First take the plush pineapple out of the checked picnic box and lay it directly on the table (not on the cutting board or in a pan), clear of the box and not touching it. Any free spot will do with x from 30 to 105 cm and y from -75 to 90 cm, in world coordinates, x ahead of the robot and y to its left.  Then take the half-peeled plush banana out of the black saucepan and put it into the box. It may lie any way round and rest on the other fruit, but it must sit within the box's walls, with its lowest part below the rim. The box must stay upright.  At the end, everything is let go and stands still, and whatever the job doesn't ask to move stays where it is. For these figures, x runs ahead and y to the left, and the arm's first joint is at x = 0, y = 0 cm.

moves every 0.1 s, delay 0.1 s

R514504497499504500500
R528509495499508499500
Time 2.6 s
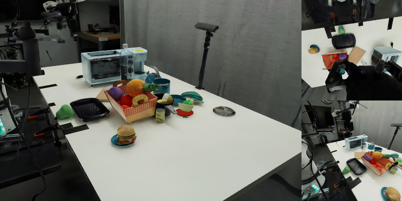C523 R411547532505599514458489590089e307475458

R536511494499510499500
R545513491498512499500
R550513490497513499500
R553512490497514499500
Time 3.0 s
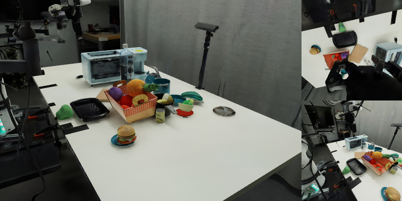C523 R420552530508599514466490594089e312473461

R541508493497511500500
R542508494497511500500
R545508493497512499500
R550509491497514499500
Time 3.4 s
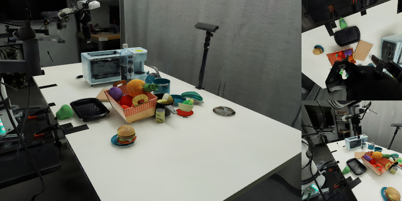C523 R431555529509599511476491597089e320471467

R540507493498511499500
R541508493498511499500
R544509492498512499500
R550510491497513499500
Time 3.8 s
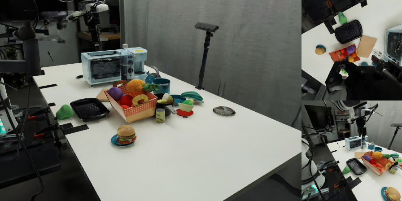C523 R442558527511599509486493599089e328469471

R540508492497510499500
R542510492497511499500
R545511492497512499500
R550512491497514499500
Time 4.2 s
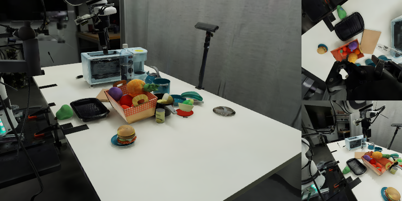C523 R453562525513599506496494600089e337469475

R540509492498511499500
R542511492498511499500
R544513492498512499500
R549514491497513498500
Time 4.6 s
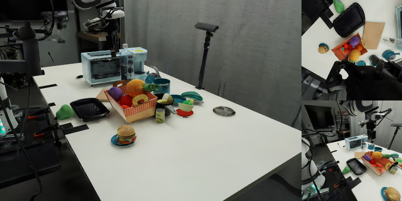C523 R463565524514599504506495600089e346470479

R540511492497510499500
R541514492497511499500
R543517492498512499500
R548519491498514498500
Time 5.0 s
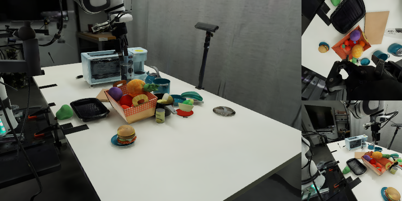C523 R473570522514599501516497599089e356473482

R538515492498510499500
R539518492497511499500
R538519492497511499500
R538519492497511498500
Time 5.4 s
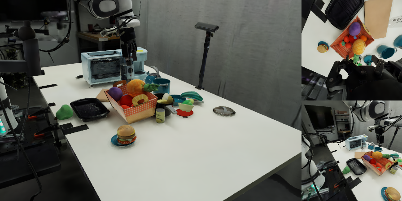C523 R483575521515599498526498597089e364476484

R535518492498510498500
R530516493498509499500
R525513494498508499500
R522510494498507499500
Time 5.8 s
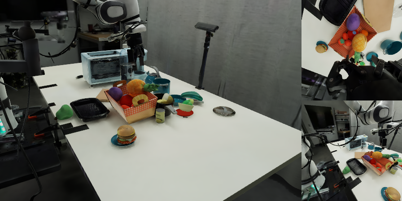C523 R490581519515599496533499594089e371479486

R518508495498506499500
R516507495498505499500
R515506495498504499500
R514506495499504499500
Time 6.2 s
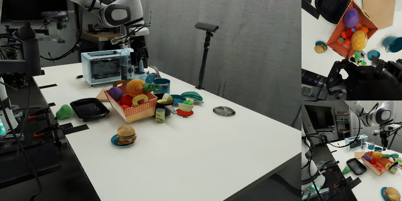C523 R493583519515599494536500593089e375482488

R514506495499504498500
R512505495499504498500
R510503496499503499500
R508502496498503499500
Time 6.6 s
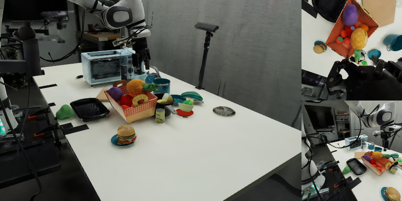C523 R495585519515599494538499592089e376483488

R507500497
R506500497
R505500497
R504500497
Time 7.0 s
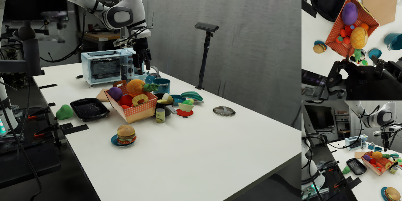C523 R496585518516598493540500592089e377483488

R503500498
hold
hold
hold
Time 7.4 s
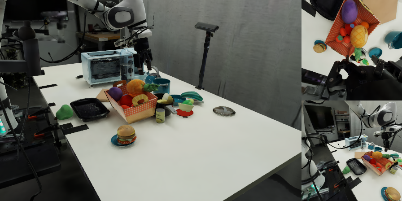C523 R497585518516598492540500591089e378484488

R498500500
R498500500
R498500500
R498500500
R498500500
R498500500
R498500500
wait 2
R502511499
R504523499
R506533499501499500491
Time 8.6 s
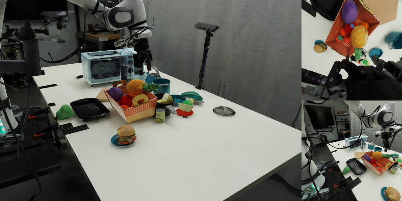C523 R497587518515598492541501591089e379485489

R509537500501499499491
R510535500501499498493
R510529500
R509522500
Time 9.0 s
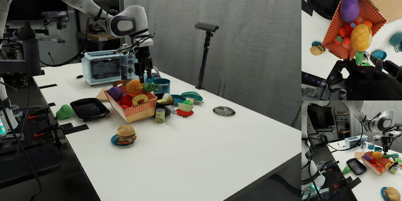C523 R498597517514599491540502591080e382487490

R508516501502499498500
R508512501502499498500
R508509501502499497500
R508509501502499497500
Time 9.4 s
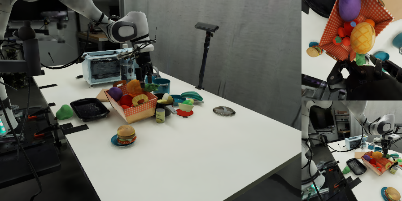C523 R498601517514599491540503592079e384489491

R508510501502499497500
R507511500502499498500
R507510500
R507507501502499498460
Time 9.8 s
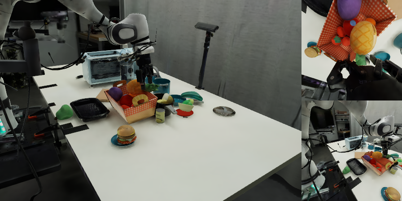C523 R499604517514599491540503592079e385490491

R507504501502499497460
R507502501502499497460
R507501501502499497460
R506502501502499498460
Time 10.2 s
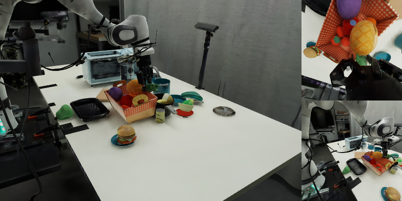C523 R499604517515599491540502592047e386490491

R504502500502499498460
R502502500501499499463
R501502500501499500471
R499501501501499500471
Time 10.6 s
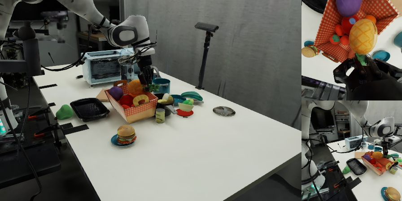C523 R501604517516598492540501592030e386491491

R499501501501499500471
R499501501
R498501501
R498500501
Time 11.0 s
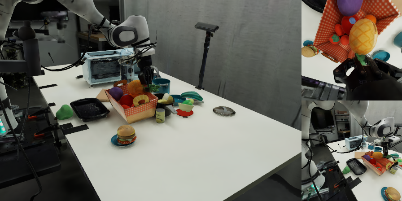C523 R501605517517598492540500592030e386491491

R498500501
R498500501
R498500501
R498499501
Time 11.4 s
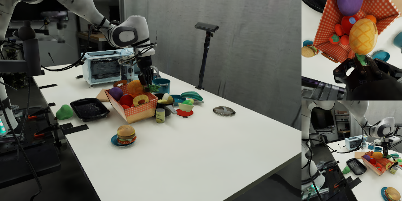C523 R501605517516598493539500592030e386490491

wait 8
R499485501
R499470501
R503452491
R506436481
R511444467499500502490
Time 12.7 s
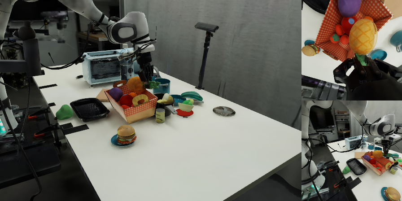C523 R501596517518598494539499592030e384488489

R515459457499500503490
R518477451499499504490
R516491462499500503490
R518498463499499504490
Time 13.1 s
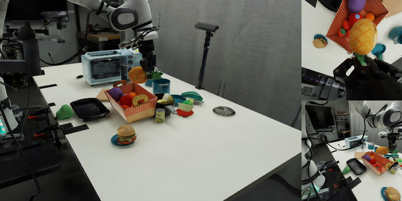C523 R505584505517598495539498592030e382486485

R520501462499499504490
R524502458499498505490
R522502464499499504490
R524502462499499504490
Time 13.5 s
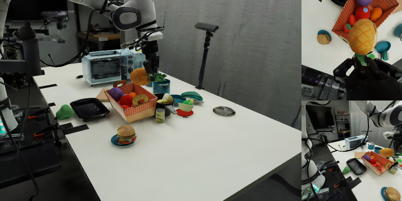C523 R508584494514599496537498593030e384487482

R524502461499498504490
R526501456499498505490
R522501464499498504490
R524501462499499504490
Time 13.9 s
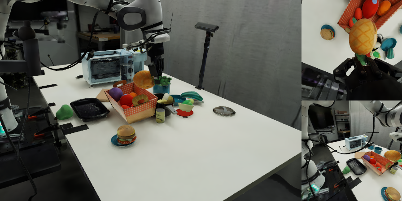C523 R513584484512599497535499594030e389491479

R524502461499498504490
R526502456499498505490
R522502463499499504490
R523508462499499504490
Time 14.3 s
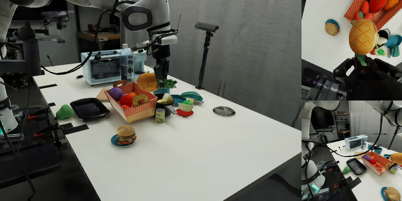C523 R518584473509600498534499594030e394495476

R523513462499498504490
R525517458500498505490
R521515466499498504490
R520523469499498504490
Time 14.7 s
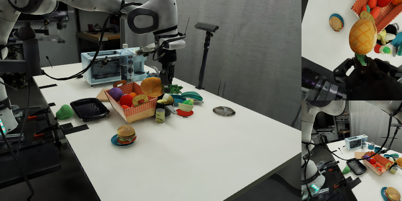C523 R522588463507600499532499595030e399502472

R518531473499498504490
R518538475499498504490
R515531480499499504490
R512536484499498504490
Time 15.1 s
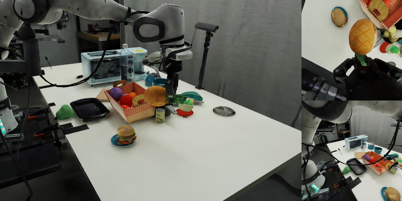C523 R526596457504600500530499595030e404510469

R510539489500498504490
R508544492500498504490
R507536494499498503490
R506537495
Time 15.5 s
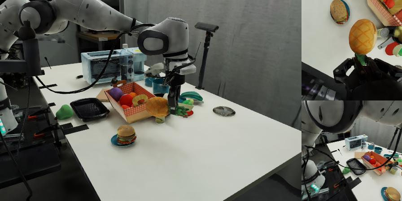C523 R526608455501600501529499596030e408518468

R507536496
R508535496
R508528495
R508525495
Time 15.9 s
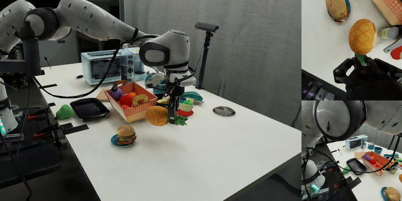C523 R526618455499600501528499596030e410523468

R508521496
R508519496
R508517496
R508516496
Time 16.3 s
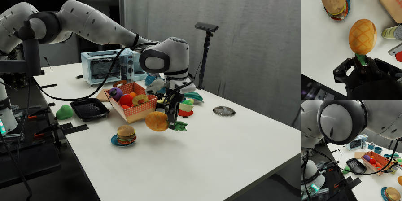C523 R526623455499600501528499596030e411525468

R508513496
R508512496
R508512496
R508513496
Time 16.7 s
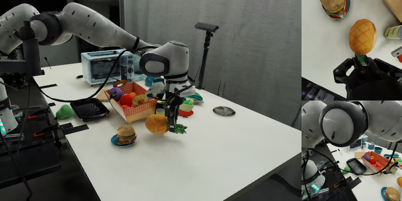C523 R526625455499600501528499596030e412527468

R508512496
R507509496499500499540
R507507496499500499540
R507505496499500499540
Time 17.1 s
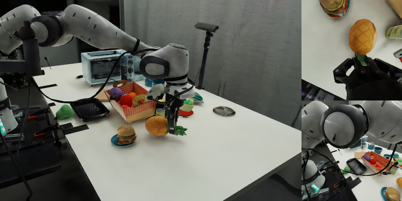C523 R526627455499600501528499596039e412528468

R507504495499500499531
R507504496499500500522
R506505496499500500513
R504505497
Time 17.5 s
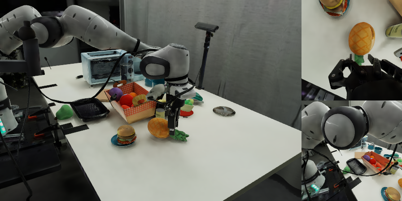C523 R528627454501600501528499596070e412529467

R501503498
hold
R497498499
R497497499
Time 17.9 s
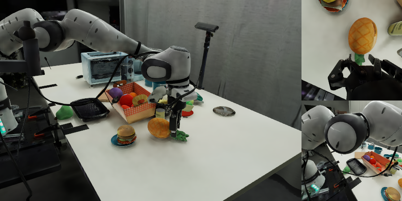C523 R529629454501600501528499596070e413532467

R497497499
R497498499
R497499499
R497500499
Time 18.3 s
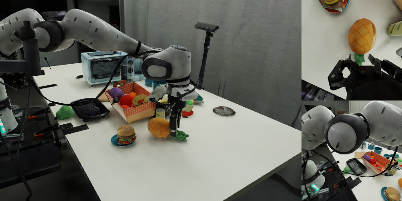C523 R529628454500600501528499596070e413532467

R498500499
R498500499
R498500499
R498499499
R498499500
R498499500
R498499500
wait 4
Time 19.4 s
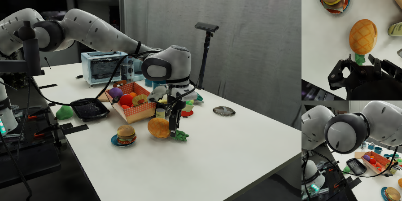C523 R528628453500600500528500596070e413532467

hold
hold
hold
hold
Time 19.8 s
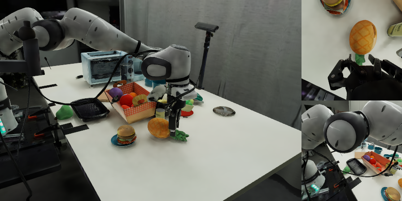C523 R528628453499600500528500596070e413531467

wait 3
R502481500
R502462500
R501441504501499499500
R498426508502498499500
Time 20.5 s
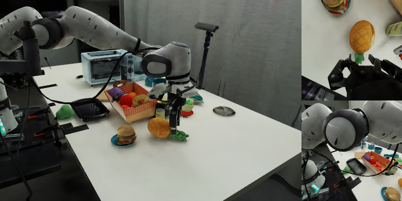C523 R529621454501600500528500596070e412527468

R495426523504497498500
R492432537505496497500
R489455548506495498487
R488474555507495498487
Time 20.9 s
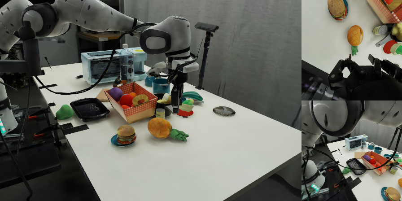C523 R530599460506600501525497597067e408517470

R488489556507495498490
R492497541507497498500
R495501540507498497489
R497503541507498497489
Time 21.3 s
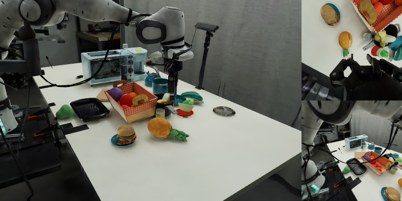C523 R526596474506600505520494598057e404509474

R498503547507498496490
R499501540506499496500
R498500542506499496491
R498499541506499496490
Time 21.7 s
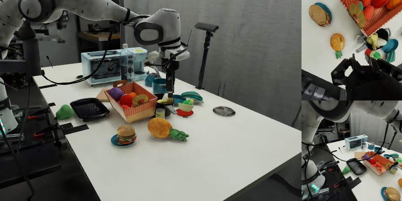C523 R525598485508599509517490598044e402507477

R498499540506499496493
R499499536506499496500
R500499531506500497500
R500499526505500497500
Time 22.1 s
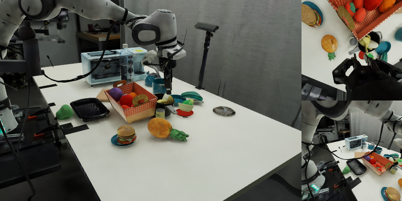C523 R524598496510599512514487598037e401505479

R501499521505501498500
R502498518505501498500
R503498517505501498500
R503498516505501498500
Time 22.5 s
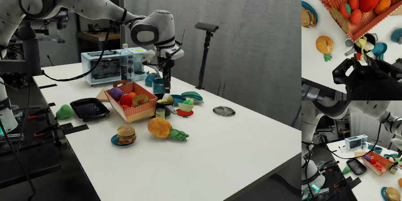C523 R523598500511599513513485598037e400504480

R503498516504501498500
R503498516504501498500
R503497514504501498500
R503497511504501498500
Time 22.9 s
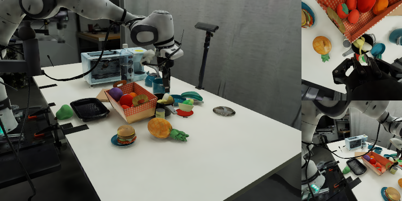C523 R523599503511598514512485598037e400504481

R504497508504501498500
R504497506504502498500
R504497506504502499500
R504497506504501499500
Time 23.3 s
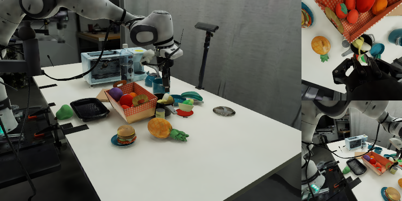C523 R523599504512598515513484598037e400503481

R503497504503501499500
R503498503
R502499501
hold
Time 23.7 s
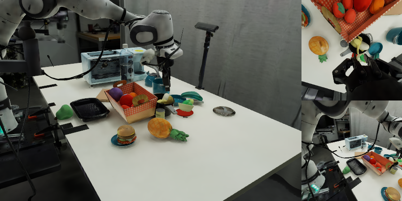C523 R524598505513598517513481597037e400503481

hold
hold
hold
hold
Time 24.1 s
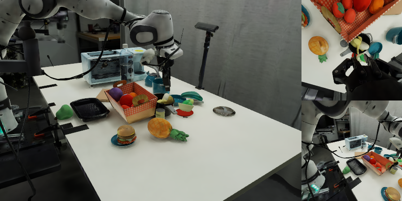C523 R524598505513598517514481597037e400504480

hold
R503513501
R506523502
R507526502
R508529503
R509528504
R509524504
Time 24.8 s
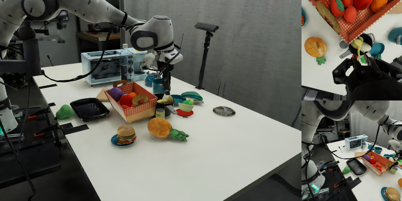C523 R524605505513598517514481597037e402506481

R509520504
R510515503
R510512503
R510511503
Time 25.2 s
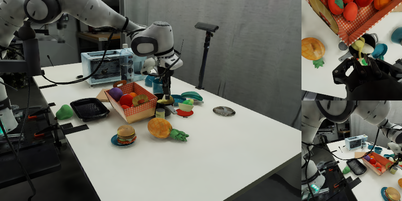C523 R524609506512598517514481597037e403508481

R510512504
R509513504
R509514504
R509511504
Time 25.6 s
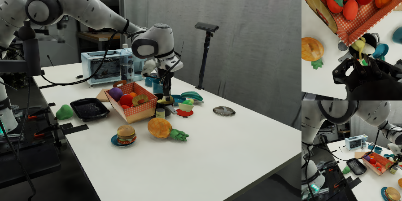C523 R525612506513598518514481597037e404510481

R509508503
R508505503
R508504503
R508504503
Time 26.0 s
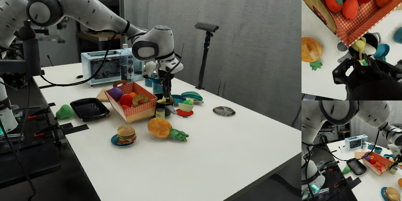C523 R525613506513598518514481597037e405511481

R507504502
R505504501
R502503499
R500501498
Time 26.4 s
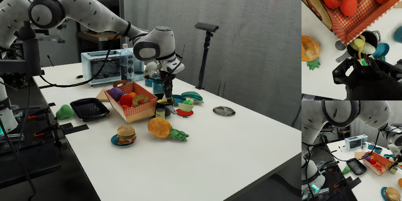C523 R527614508513598518514480597037e405512482

R499499497
R498498498
R498498499
R497499500
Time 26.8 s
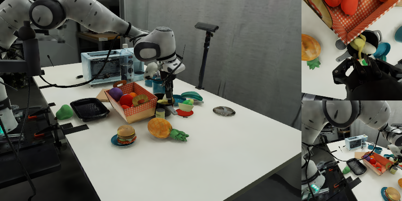C523 R528614507514598517514481597037e406513482

R497499500
R497499500
R497499500
R497499500
R497499500500500501464
R497499500500500501464
R498499500500500500468
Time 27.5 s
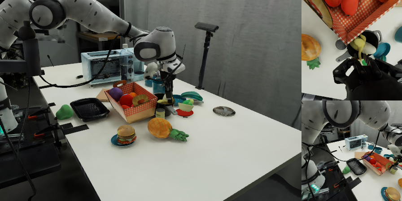C523 R527614507513598517513481597023e406513482

R499498500500500500477
R499498499500500500487
R499499499500500500494
R499499500
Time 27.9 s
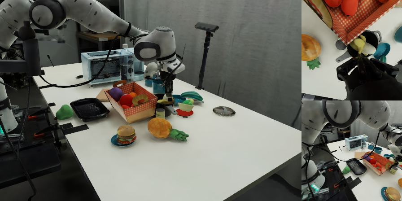C523 R527614507513598517513481597005e406513482

R498499500
hold
hold
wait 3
R500494500
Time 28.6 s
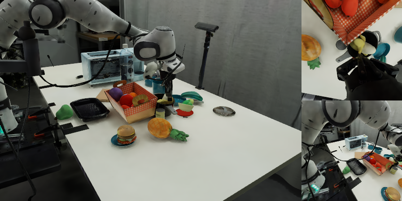C523 R527614507513598517513481597005e405512482

R500487500
R501474500
R501464500
R503452501
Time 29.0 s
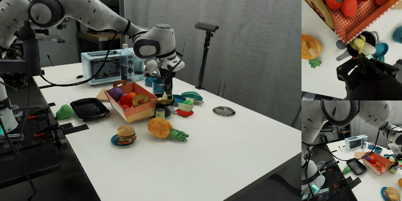C523 R527609507513598517513481597005e404510482

R506444502
R508442502
R511444503
R510463502
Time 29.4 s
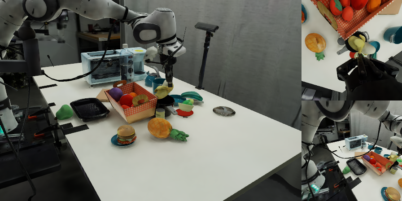C523 R527591508513598518511480597005e401506482

R509482501
R509498500499503500496
R508505499499504500496
R508505499499504500496
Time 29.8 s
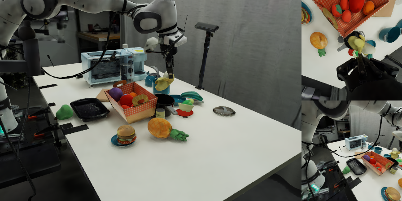C523 R527585508513597518510480598005e401505482

R509505499499504500496
R509504499499503500496
R508503499
R506502499
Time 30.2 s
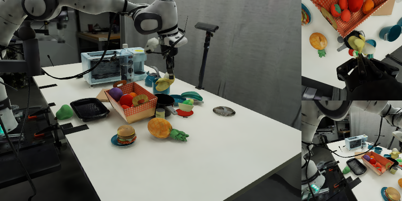C523 R528586509513597518513480597005e401506482

R503500498
R501499498
hold
hold
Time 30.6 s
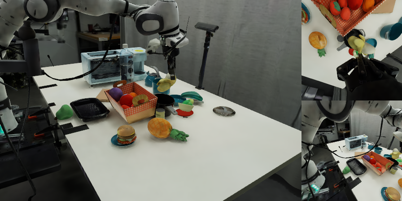C523 R529587508513598517514481597005e402507482

hold
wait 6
R483500498499500501496
R468500497498500502496
R465499496497500502496
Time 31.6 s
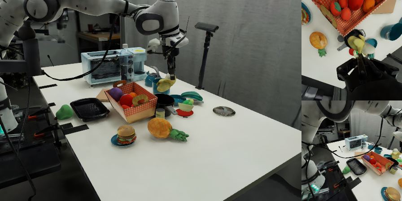C523 R527588508511598517514482597005e401505482

R458496495497500501496
R453495494496501501496
R447496493496501501496
R457497494497501500496
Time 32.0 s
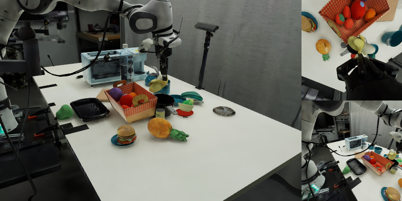C523 R516587506508599513514486598005e395498482

R455497494497501500496
R453499493496501500496
R449500492496501500496
R459499494497501499496
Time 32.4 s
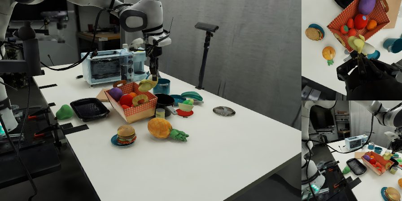C523 R504588504505599509514490598005e387490482

R461508495498501499496
R463517495498501499496
R464524495
R473528496
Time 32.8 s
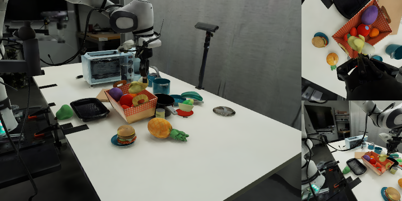C523 R494592503502600507515493599005e382485482

R482526498
R490522499499500497496
R495517499499500497496
R498512500499500497496
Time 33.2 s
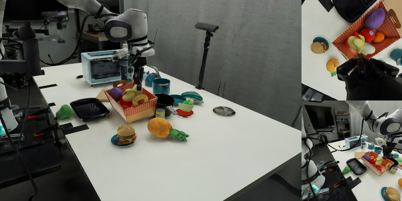C523 R489600502502600506515494599004e380484482

R501510500500500497496
R503510500500500497496
R504511500500500497496
R505512501500500497496
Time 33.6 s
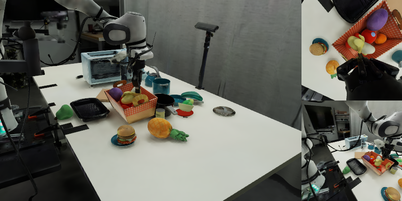C523 R487602502502600506515494599004e381484482

R505512501500500497496
R506511501500500497496
R506508501500500497496
R506505501500500497496
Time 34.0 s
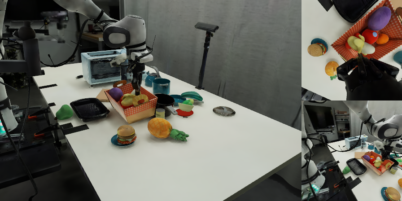C523 R487605502502600506515494599004e381485482

R506502501500500497496
R505501501500500496496
R504501501
hold
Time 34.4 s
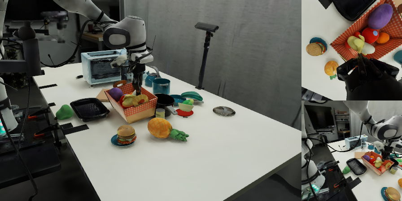C523 R489606502504600506515494599004e382485482

hold
hold
hold
hold
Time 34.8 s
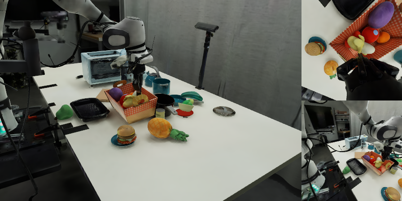C523 R489606502505600506515494599004e382485482

R499499500500500500538
R499499500500500500538
R499499500500500501535
R499499500500500501526
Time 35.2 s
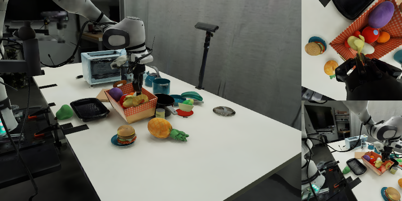C523 R489606502505600506515494599025e382485482

R499499500500500501517
R499499500500500501508
hold
hold
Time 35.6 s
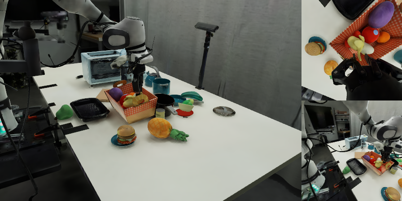C523 R489606502505600506515494599043e382485482

hold
hold
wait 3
R500483499
R499468498
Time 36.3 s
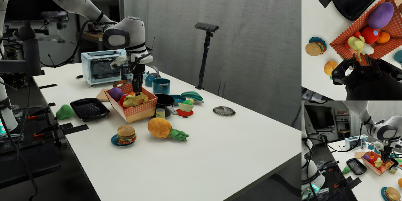C523 R489606502504600506515494599043e381485482

R498450497501500499531
R497438496500500499531
R496438496500500499540
R495443496500500500534
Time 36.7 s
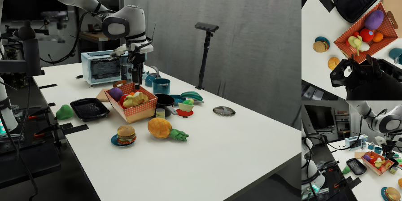C523 R489590501504600506515493599064e376481481

R497465497500500500525
R499485498500500500516
R501500499500500500507
R502506500
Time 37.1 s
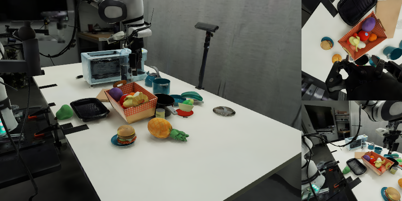C523 R487579501505600507515493599089e371478480

R502507500
R502507500
R502506500
R502505500
R503502500
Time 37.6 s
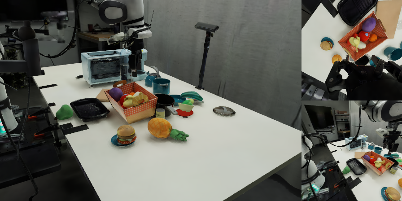C523 R487581501504600506515493599089e371479480

R503500500
R504499500
R504499500
R503499500
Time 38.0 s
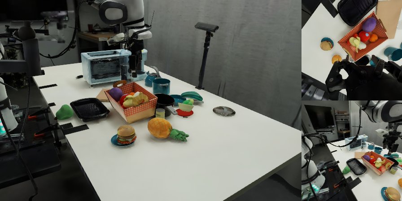C523 R487581501504600506515493599089e372479480

R502499500
hold
hold
hold
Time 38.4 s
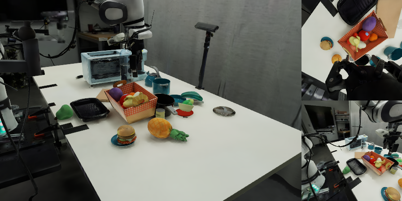C523 R488581501505600506515493599089e372479480

hold
hold
hold
hold
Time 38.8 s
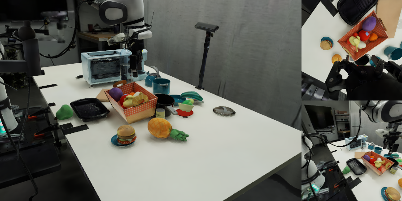C523 R488581500505600506515493599089e372479480

hold
hold
hold
hold
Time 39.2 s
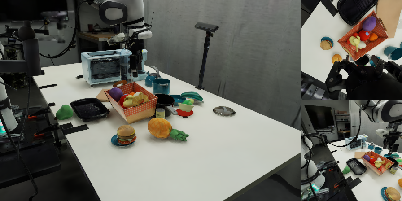C523 R488581501505600506515493599089e372479480

hold
hold
hold
hold
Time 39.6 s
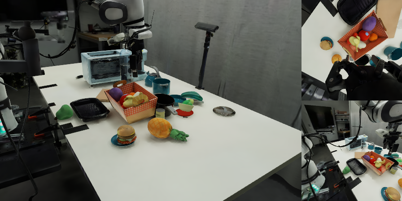C523 R488581501505600506515493599089e372479480

done
